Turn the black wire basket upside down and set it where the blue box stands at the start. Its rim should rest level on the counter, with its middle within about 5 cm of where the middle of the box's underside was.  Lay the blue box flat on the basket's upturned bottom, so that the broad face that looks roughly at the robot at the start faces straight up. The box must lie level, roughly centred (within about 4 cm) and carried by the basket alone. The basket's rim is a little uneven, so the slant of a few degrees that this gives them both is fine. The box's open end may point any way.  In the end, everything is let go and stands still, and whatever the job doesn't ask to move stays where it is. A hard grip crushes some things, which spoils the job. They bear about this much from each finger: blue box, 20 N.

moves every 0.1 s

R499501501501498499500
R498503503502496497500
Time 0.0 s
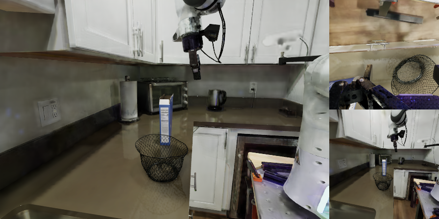C512 R531512418519598490475495403088e610421350

R495507507505489493500
R493511511509484489500
R489514516512477486500
R485517520514473484500
R483518523515471482500
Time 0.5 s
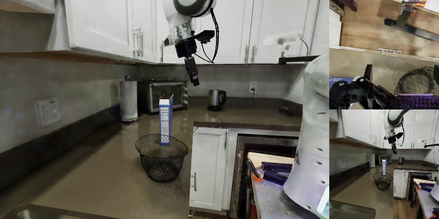C512 R530515420531595504493506400088e605421351

R482518524515470481500
R480518525515470481500
R479518525515470481500
R479518526515470482500
R479519525515470482500
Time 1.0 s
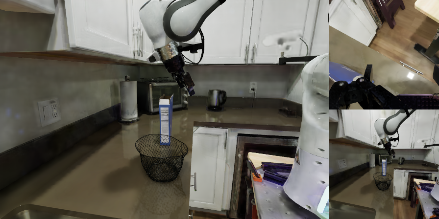C512 R523523429546580539537523410088e592421355

R479520525515470481500
R479520524515470481500
R477521523515470481500
R475522523515470480500
R474523522515471480500
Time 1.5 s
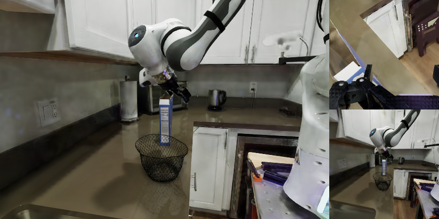C512 R516530437543560567570525433088e582423357

R473524522515471480500
R471525522515472481500
R470525522515472482500
R471524520514473483500
R472523518513475484500
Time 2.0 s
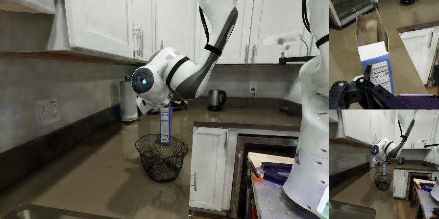C512 R506539446525533591595510471088e567428361

R477519515511479487500
R480515512510482490500
R486509509508487493500
R491504507506491496500
R495499504504495498500
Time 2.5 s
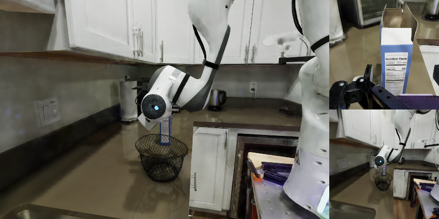C512 R500546449510524597599500489088e560433364

R497496503503497500500
R499494502503499501500
R499495502503499501500
R500495502503499501500
R500495502
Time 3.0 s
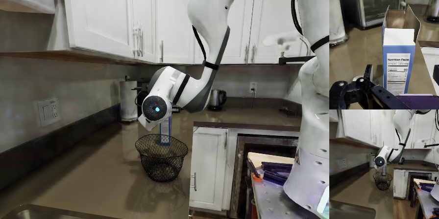C512 R499545450509522597600499491088e559433364

R500496501
R501498500
hold
hold
hold
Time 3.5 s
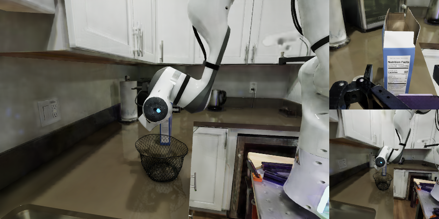C512 R499545450508520598600500492088e559433364

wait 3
R499502503500502500500
R499504505500504500500
R499508515499506500500
R499512525499508500500
R500514532499507500500
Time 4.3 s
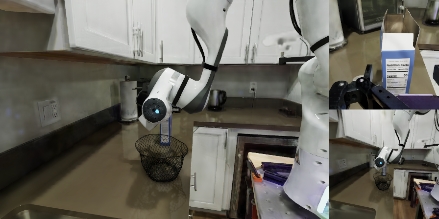C512 R500545454511519598599500489088e558434365

R501515535498506500500
R500514529498504500500
R497512523498502501500
R493509515498501501484
R492508509497500501484
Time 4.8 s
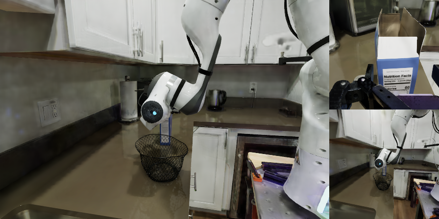C512 R502547462515518597599500485081e555437368

R492507506497500501486
R493506505
R494506505
R494506505
R495505505
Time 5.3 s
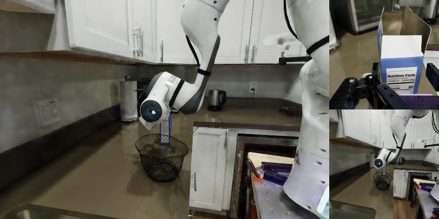C512 R501548462515520597599500485072e554437368

R496504503
R498502501
R498501499
hold
R500499498500500499481
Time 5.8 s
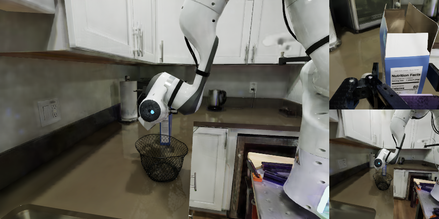C512 R500549463515521597599500485071e554438369

R501499499500500499481
R501499499500500500484
R502499500500500500494
hold
hold
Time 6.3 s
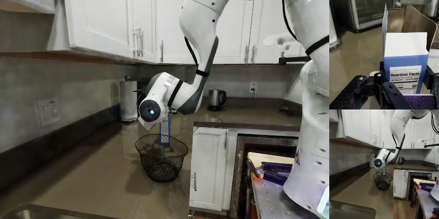C512 R500549463515521597599500485054e554438369

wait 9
R500499498
R500499498
R500499498
R500499498
R500499498
hold
hold
hold
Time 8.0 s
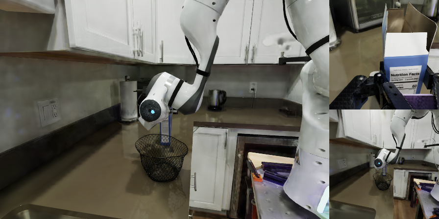C512 R500549463515521597599500485054e554438369

R500494500
R500489500
R500480501
R500472501
R500473500
R501477500
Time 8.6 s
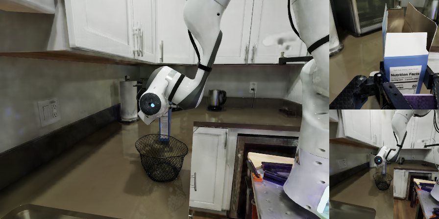C512 R499542463514520597599501486054e558435368

R503486500
R503494500
R503499500
R502501501
hold
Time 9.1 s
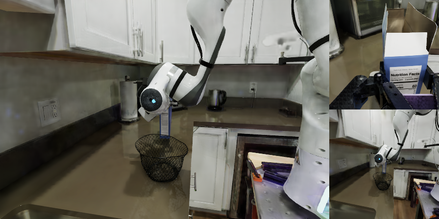C512 R500540463513520597599501486054e560433367

hold
hold
hold
hold
hold
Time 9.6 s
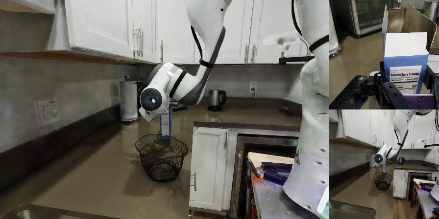C512 R500540463514521597599500486054e560433367

hold
R498499501
R498499501
R498500500
hold
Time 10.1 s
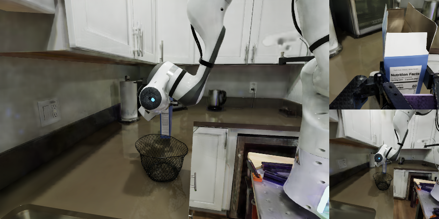C512 R500540463515521597599500485054e560433367

hold
R502501508
R505501517
R510501533
R514501546
R518501565
R522503577
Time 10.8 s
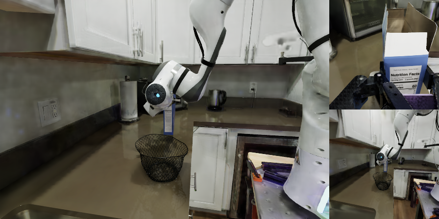C512 R505539473516522596599501484054e561433370

R524505585
R524507588
R522508589
R520509589
R519510589
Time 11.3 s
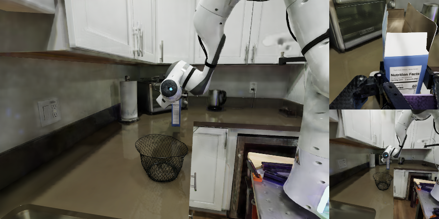C512 R517537504516522596599500483054e562437381

R518511589
R516515584
R515518580
R508530562
R503541547
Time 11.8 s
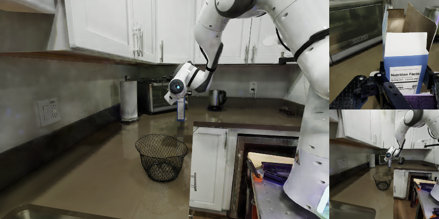C512 R528538532517522596599500483054e560446394

R496542528
R492538516
R491527510
R493517507501498501500
R495511505502498502500
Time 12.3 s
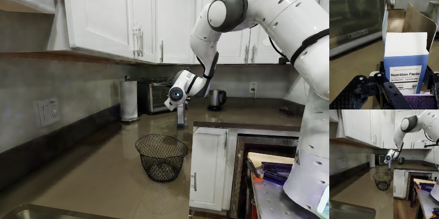C512 R528547538517522596599498483054e557454400

R496509504
R497509503
R497510503
R498509503
R499507503
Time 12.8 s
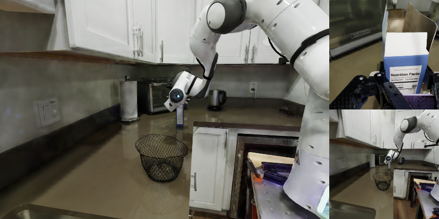C512 R527549539515521597599500485054e556455401

R500503502
hold
hold
hold
hold
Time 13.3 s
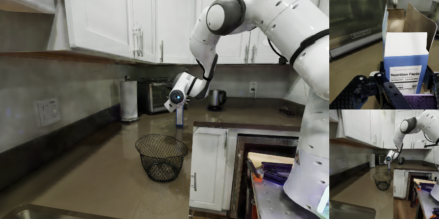C512 R527549539515521597599501485054e556456402

hold
R500500499499500499534
R501500499499500499534
R501500499499500499532
R501500499499500499523
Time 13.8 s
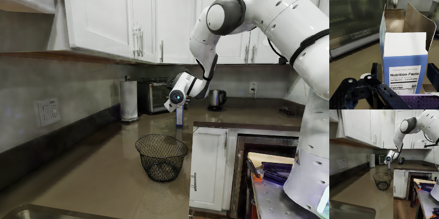C512 R527549539515520597599501485078e556456402

R501500499499500499514
R501500499499500499505
hold
hold
hold
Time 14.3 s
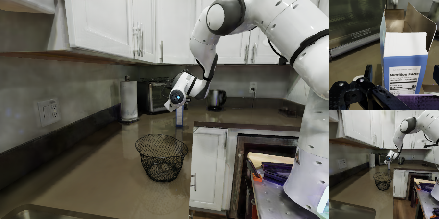C512 R527549539515520597599500485088e556456401

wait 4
R500498493
R499497487
R497493471499502501500
R496490456499503502500
R496490447494510507500
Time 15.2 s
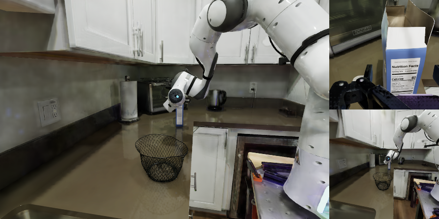C512 R525550534515524596599501484088e557453399

R498490444489516511500
R500493442485521515500
R502495442484523516500
R504500440482524517500
R505504438482525517500
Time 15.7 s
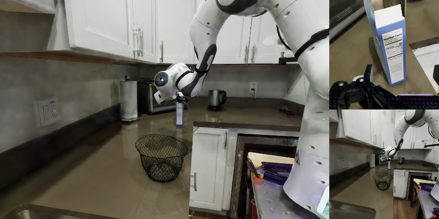C512 R521549515531547583589516458088e560444392

R505507436481525517500
R505509435481525516500
R505511433480525516500
R505512431480526516500
R503513428479526516466
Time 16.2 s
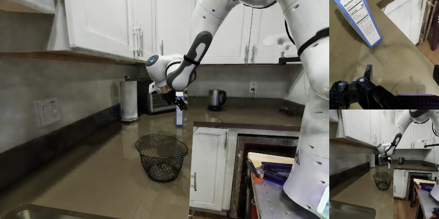C512 R518553495537572559569521431088e563439387

R501513426479526515466
R499513425479526514468
R497513424479526514478
R495512423479526513488
R494511423478526513500
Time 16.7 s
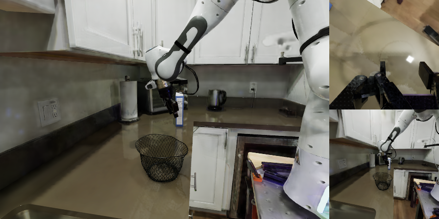C512 R511558466531593521536509407053e567435383

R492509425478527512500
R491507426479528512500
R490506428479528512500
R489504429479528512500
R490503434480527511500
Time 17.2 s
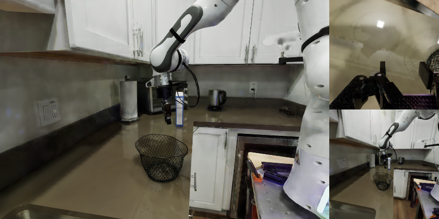C512 R503561442512598487506487401053e570433381

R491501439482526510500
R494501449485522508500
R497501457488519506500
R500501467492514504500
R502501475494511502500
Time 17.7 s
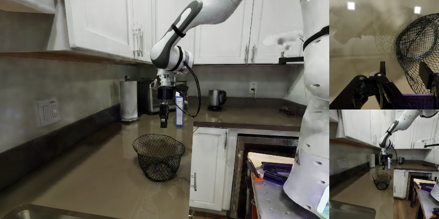C512 R498561427496595470488470405053e573431379

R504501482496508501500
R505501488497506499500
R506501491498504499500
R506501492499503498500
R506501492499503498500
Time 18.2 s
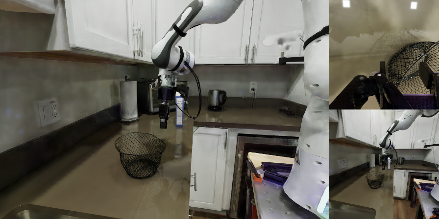C512 R497561425493595468485467407053e574430378

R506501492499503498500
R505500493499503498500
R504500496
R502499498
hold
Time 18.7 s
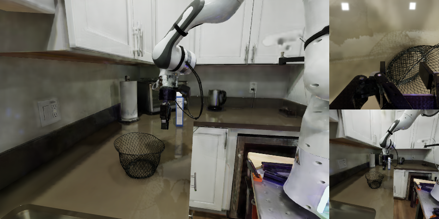C512 R499562423494594468482467407053e574430377

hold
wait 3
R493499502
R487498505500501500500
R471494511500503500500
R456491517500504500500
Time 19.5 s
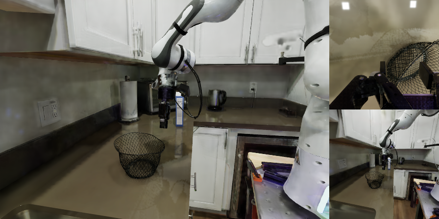C512 R496560424493595469479468408053e573430378

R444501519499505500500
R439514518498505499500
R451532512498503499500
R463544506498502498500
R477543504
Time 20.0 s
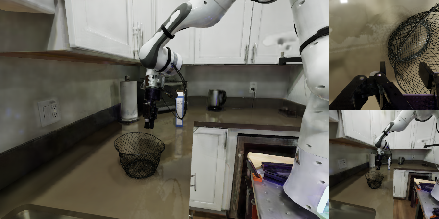C512 R481563426490594469474467409053e566435383

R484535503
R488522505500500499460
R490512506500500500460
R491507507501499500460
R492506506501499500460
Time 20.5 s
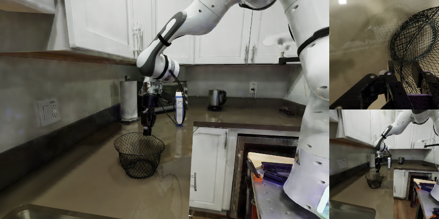C512 R480569426491594468474467409027e563438386

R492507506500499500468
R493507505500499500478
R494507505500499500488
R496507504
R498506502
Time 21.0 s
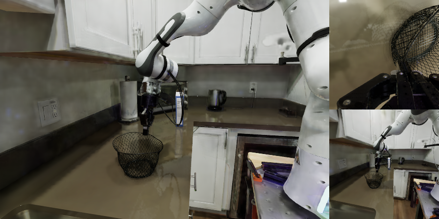C512 R478569427490594468474467409004e562439386

R500506500
R502506499
R502506499
R503506499
R503506499
R503506499
R503506499
R503506499
R503506499
R503506499
R503506499
R503506499
R503506499
R503501499
R503497499
R503487499
R503478499
R503475499
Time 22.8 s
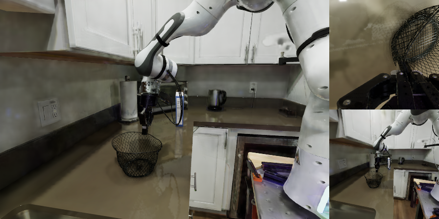C512 R476568428490594468475467409004e562440387

R505474499
R506477498
R508480497
R509483497
R509485497
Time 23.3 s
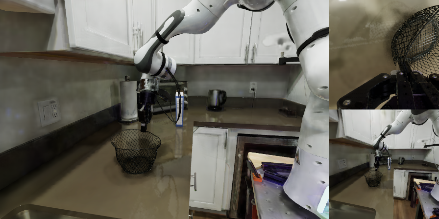C512 R476566428490594468475467409004e563439386

R509485497
R509485497
R508487498
R507490499
R506496499
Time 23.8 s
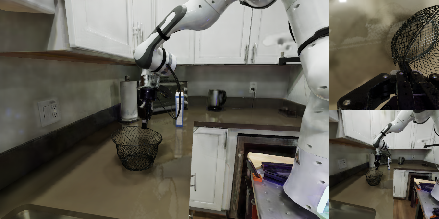C512 R477561428491594468475467409004e564438385

R505501498
R504504498
R502504499
R500502500
R498501501
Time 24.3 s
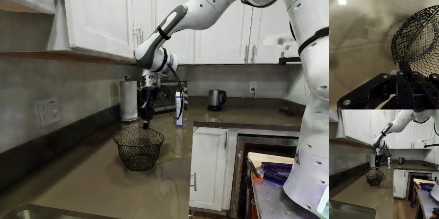C512 R478562427492594467474466409004e564437384

R498500502
R497500502
R498500502
R498500501
hold
hold
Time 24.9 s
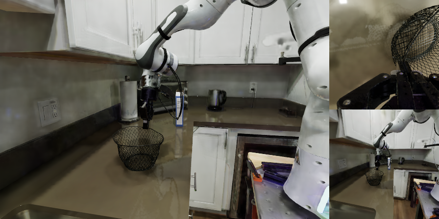C512 R478562427491594468474467409004e565437384

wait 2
R501498503503500499496
R503496507506500499496
R509489517514500498496
R514482525521500496496
R519474532528500495496
R522468535533500494496
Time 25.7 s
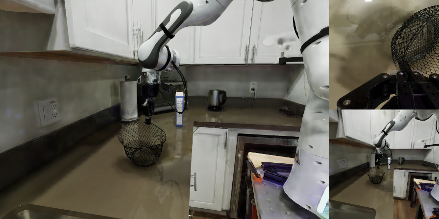C512 R481558437495599491475490404004e567434380

R522467535536500494496
R521468533537499494496
R519472532536499494496
R518476531536499495496
R516480531536499495496
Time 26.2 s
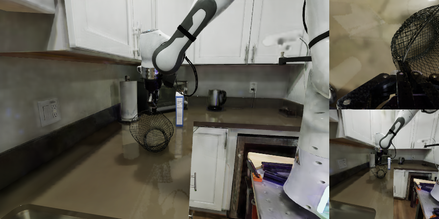C512 R488547452504592539480539410004e571429370

R514482532536499496496
R512485532536499496496
R511486532536499495496
R512488533537500494496
R510490535538500494496
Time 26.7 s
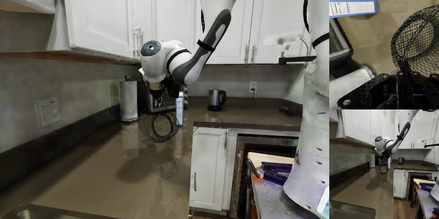C512 R493541463508564577486577437004e570429368

R507496536538500494496
R505501537539499494496
R504507538539499494496
R503511538540498494496
R501515537538498494496
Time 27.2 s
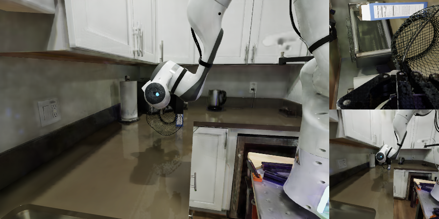C512 R499541474511522597494598479004e558436370

R498518536536498494496
R493517532531498495496
R490516529527498496496
R489511523520498497496
R489507519516498498496
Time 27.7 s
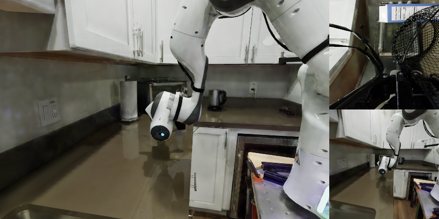C512 R502548482510492599500600508004e542450373

R489501513511499498496
R490497510508499499496
R490496507506499499496
R491495506505499500496
R493496505505499500496
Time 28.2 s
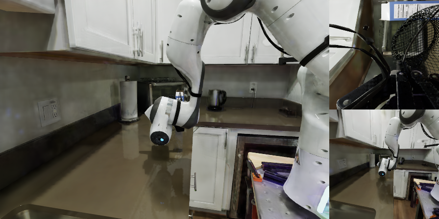C512 R501549484509487599501599513004e538455374

R493497505505499499496
R495499504504499499496
R496501503
R498501501
hold
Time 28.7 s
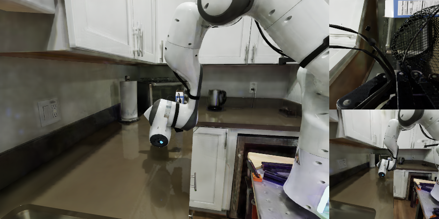C512 R499548485508483598502598517004e537457374

hold
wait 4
R501506493
R500514485
R500520475
R501524467
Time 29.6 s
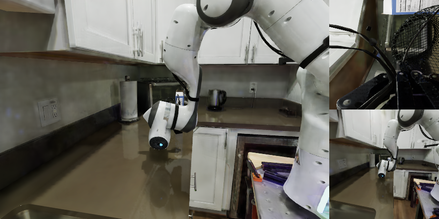C512 R497551483507483598501598517004e535458373

R503527463
R504527462
R505532463498503501496
R506537464497503501496
R507540469495503501496
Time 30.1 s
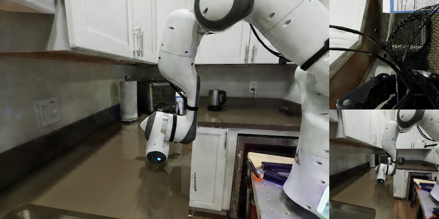C512 R496555472507479598501598521004e532462369

R507542474493503501495
R507544477490502501495
R507546479487503501495
R507546481484503502540
R507546482481503502540
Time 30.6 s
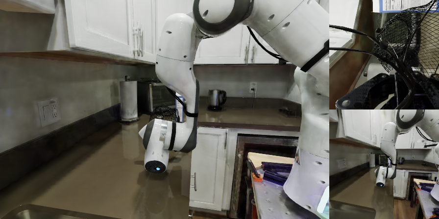C512 R495565463506486599501599514011e530464367

R508540486481503502540
R510528489484503501540
R511520493485503501540
R511514495484503501540
R511509497484503501540
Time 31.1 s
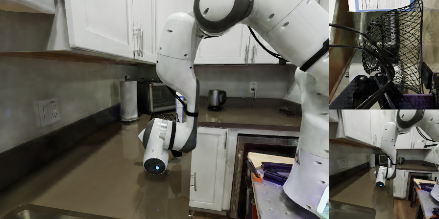C512 R495574462506500600499600500057e531463369

R511505498484503501535
R510504499483503500526
R509505500482502499517
R508508496481501499508
R507509492481501499500
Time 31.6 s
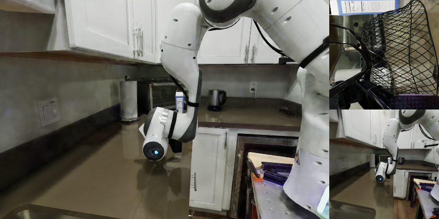C512 R496576464509516598497599484088e536457372

R507512487479500500500
R506515483476500500500
R506514481474500500500
R506511480472500500500
R507507480473501501500
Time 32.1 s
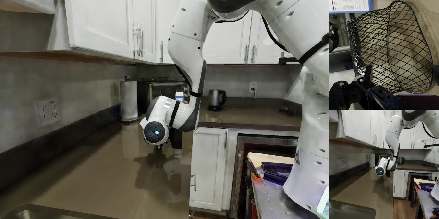C512 R495581461507540591496591460088e542451375

R507504480474501501500
R507499477480501500500
R506495473485500500500
R505492469490500499500
R504490467493500499500
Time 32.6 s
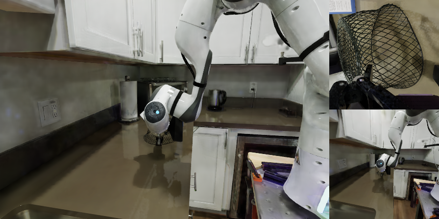C512 R495581458507555583494584445088e548445377

R505490470494500499500
R506490475495500499500
R507492481496500499500
R507494485496500499500
R507497487496501498500
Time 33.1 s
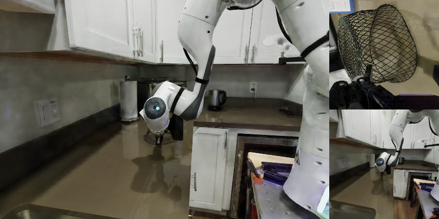C512 R495578453506557582494582444088e551442375

R506498488496501498500
R505499488497501499500
R504499489497500499500
R504498490
R503498494
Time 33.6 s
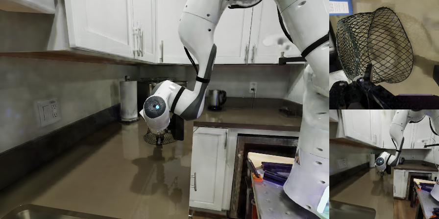C512 R496578450507558581495581442088e552441374

R502498497
hold
hold
R500502501
R500503502
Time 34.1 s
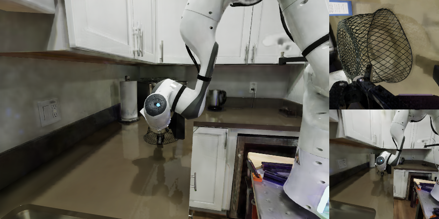C512 R496577449507559580495581441088e553440374

R500502502
R499502501
R499502501
R498502500
R498502500
R498502500
R499502501
R499501501
R499501501
R499501501
R499501501
R499501501
hold
R499500501
R498500502
R498500502
R501494503501499498500
R503489505501498495500
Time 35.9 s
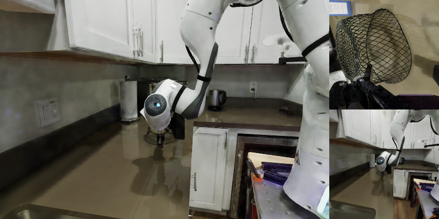C512 R496578449507559580495581441088e553440374

R510474511502495488500
R517460516503494482500
R525444524504492476500
R531433528505490471500
R537433534505489468500
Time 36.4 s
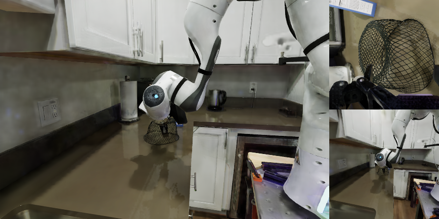C512 R500565459513553584524581446088e557437373

R541438537505489467500
R542449543505489466500
R539457549505488466500
R535468557505487465500
R531475564505487465500
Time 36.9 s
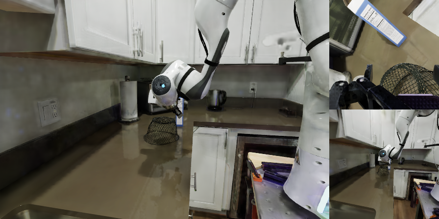C512 R512549476519542589560567456088e564433374

R526483572504487465500
R520491578504487465500
R515501580503487466500
R510508581502487466500
R506510573501487468500
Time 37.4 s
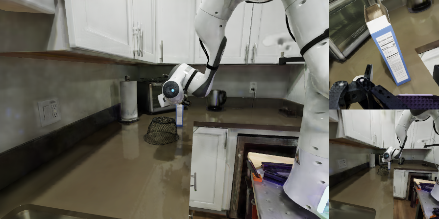C512 R523544506520527594591531471088e561438383

R502509566501487470500
R498506551501489475500
R496502540501490479500
R494500527500492485500
R494499519500494490500
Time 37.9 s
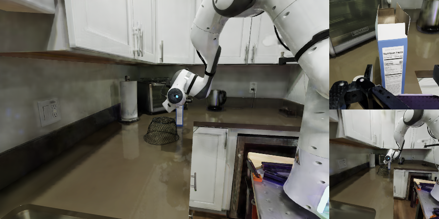C512 R526546522517521596598505482088e557446391

R494498511500496495500
R495498506500497498500
R495499503
R496499502
R497499502
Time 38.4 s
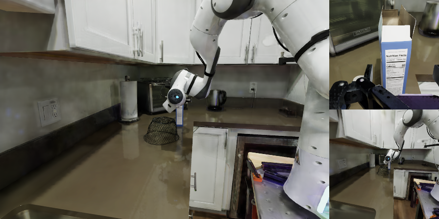C512 R525546524516520597599500484088e556447392

R497499502
R498499502
R498499501
hold
hold
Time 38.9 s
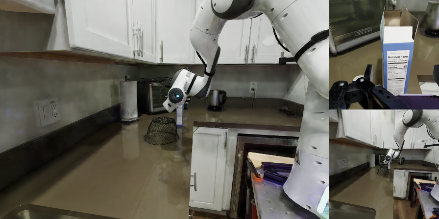C512 R524546524514521597599500485088e556448393

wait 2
R500501505
R500502510500501500500
R502504522
R503507532
R505509537
R506511539
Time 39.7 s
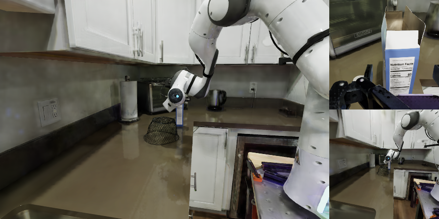C512 R525547532515520597599500485088e555451396

R505510533
R503508525
R500505516499500499484
R499503509499500499484
R499501505499500500486
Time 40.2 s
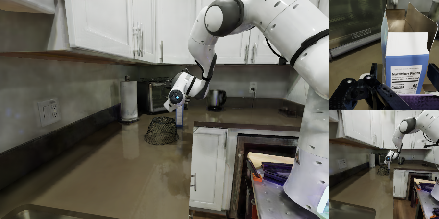C512 R526549539515521597599500485075e555456400

R500500503
R502500502
R502500502
R502501501
hold
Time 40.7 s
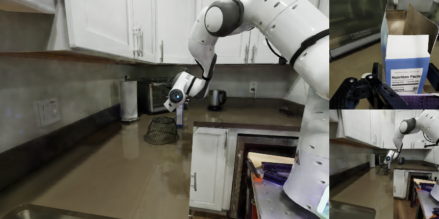C512 R526549540515521597599500485071e555457401

R500501499
R499501498
hold
R500500499500501500482
R501499499501501500482
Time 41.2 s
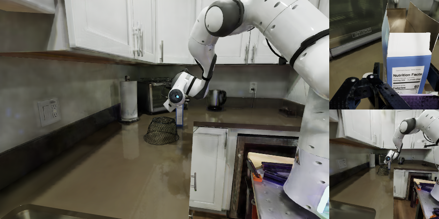C512 R526549540515522597599500485064e555457401

R501499500501501500485
R501499500501501500495
hold
hold
hold
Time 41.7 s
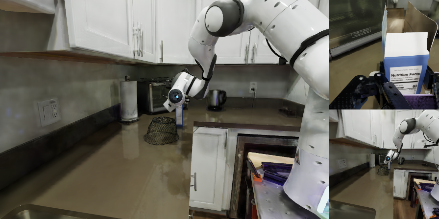C512 R526549540515521596599500484054e555457401

hold
hold
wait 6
R500495499
R500490499
R500480499
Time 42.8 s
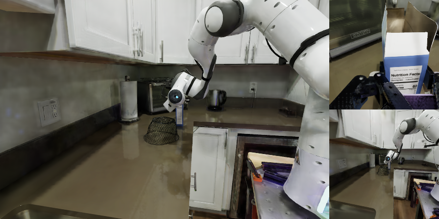C512 R526549540516521597599500484054e555457401

R500471499
R500469499
R501472498
R503482496
R504491495
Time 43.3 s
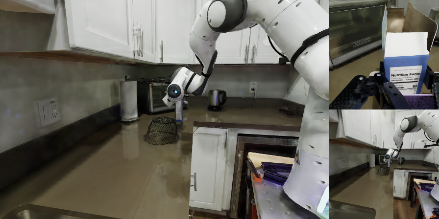C512 R525541541516519597599500484054e556454400

R504496494
R505498494
R505498494
R504498494
R503497495
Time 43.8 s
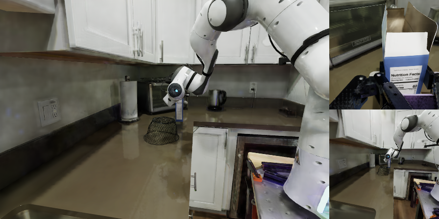C512 R526541541516520597599500484054e557453399

R501497496
R500498497
hold
hold
hold
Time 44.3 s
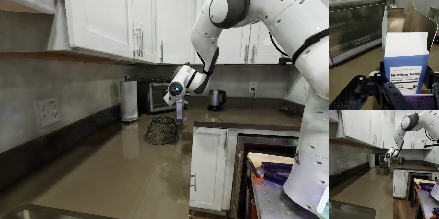C512 R526540539516521596599500484054e558452398

R500501502
R500501502
R500501502
R499501502
R499501502
R499501502
R499501502
R499501502
R499501502
R499501502
R499501502
R499501502
R499500502
R499500502
R499499502
R499499502
R499499502
hold
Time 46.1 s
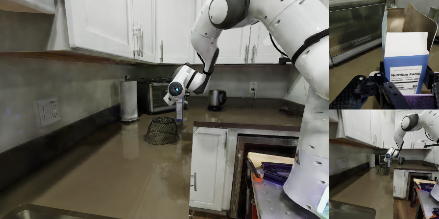C512 R526540539515521597599500484054e557452398

hold
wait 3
R499499496500500497500
R496498491500499494500
R488494477500498486500
R481492463500498480500
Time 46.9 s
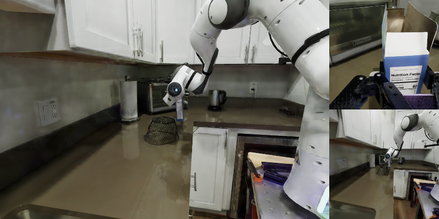C512 R524539539516519597599493486054e556452397

R474488443500497472500
R471484428500497467500
R471482419500497464500
R474481415500498463500
R476484415499499462500
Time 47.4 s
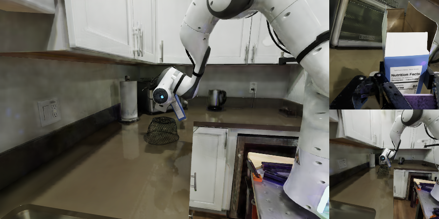C512 R508536517517510598588453489054e550449385

R476488416499500462500
R474495418498500462500
R472500419498500461500
R470508423498501461500
R468514426498501461500
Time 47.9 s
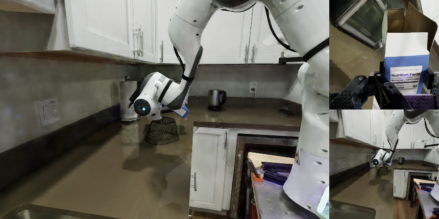C512 R493536489519502598556418491054e544448373

R467524434499502462500
R466532440499502462500
R470538455500502467500
R474541468500502471500
R484538484500502480500
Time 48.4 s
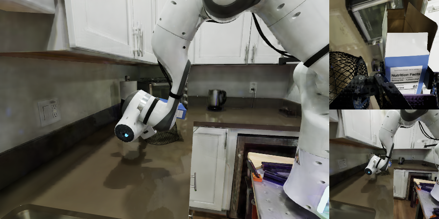C512 R481548469518496598518402493054e534457366

R492534494500502487500
R497525500501502492500
R498518500501502496500
R499509500501502497500
R499503499
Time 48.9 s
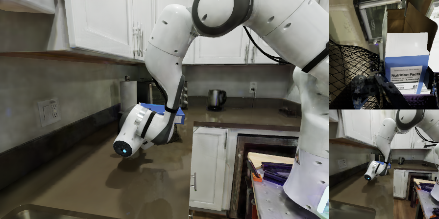C512 R480558468518494598510401492054e529466366

hold
R501497498
R501497498
R501498498
R501499498
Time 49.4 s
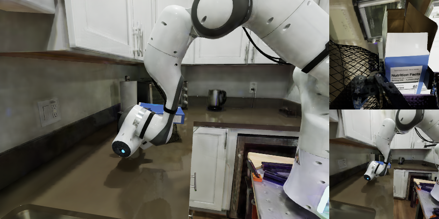C512 R480557468519493598509401491054e529466366

hold
hold
hold
hold
hold
R501500500499500501534
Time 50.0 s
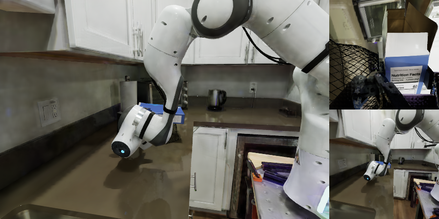C512 R480557468519493598509401491055e529466366

R501500500499500501534
R501500500499500501532
R501500500499500501523
R500500500499500501513
hold
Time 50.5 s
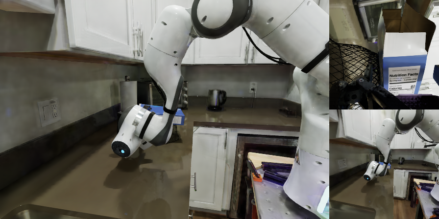C512 R480557468520493598509401492088e529466366

hold
hold
hold
hold
hold
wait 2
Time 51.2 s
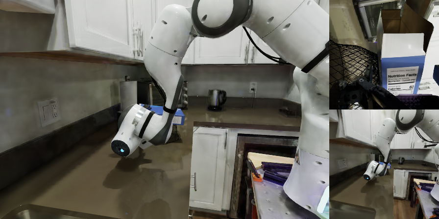C512 R480557468520494598510401492088e529466366

R500504494
R499507488
R495507470
R492504454
R491498446
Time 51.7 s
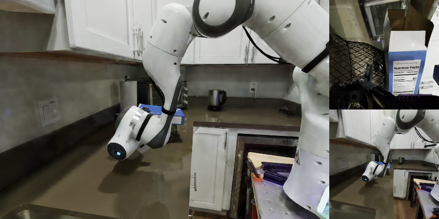C512 R478560463520497598511401495088e529466365

R492491444503500499500
R496489456503500498500
R500488470503500498500
R503489485503500498500
R506491495503501498500
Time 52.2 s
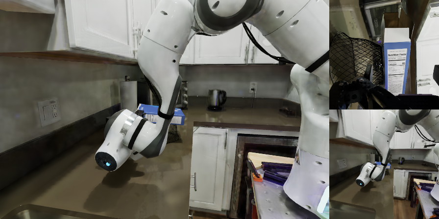C512 R474559447519496598511401494088e528465358

R506493499502501498500
R506494499502501498500
R505494499502501498500
R505494499502500498500
R504495499
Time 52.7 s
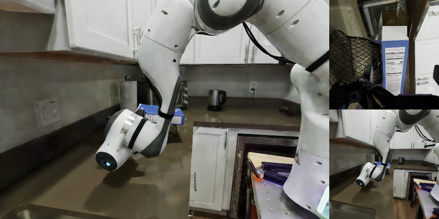C512 R475558447520495598510401493088e528465358

R503496499
R501497499
R499497499
R498498499
R498499500
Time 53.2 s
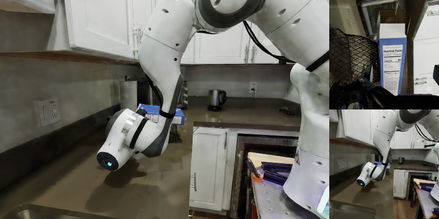C512 R476557446520495598509401493088e529464357

R498500501
hold
R499501501
hold
R498501501
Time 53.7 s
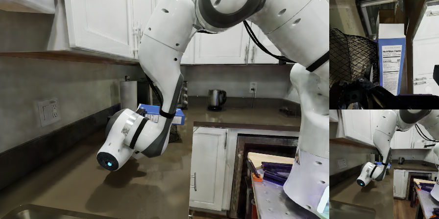C512 R476557446520494598509401492088e529464357

R498501501
R498501501
R498501501
R498501501
hold
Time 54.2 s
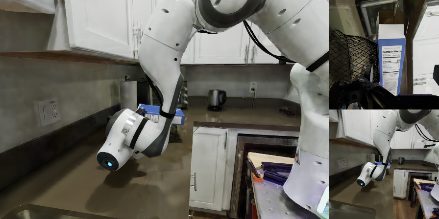C512 R476557446519494598509401492088e529464357

hold
hold
hold
hold
hold
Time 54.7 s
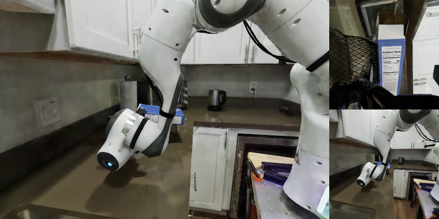C512 R476557446519494598509401492088e529464357

done
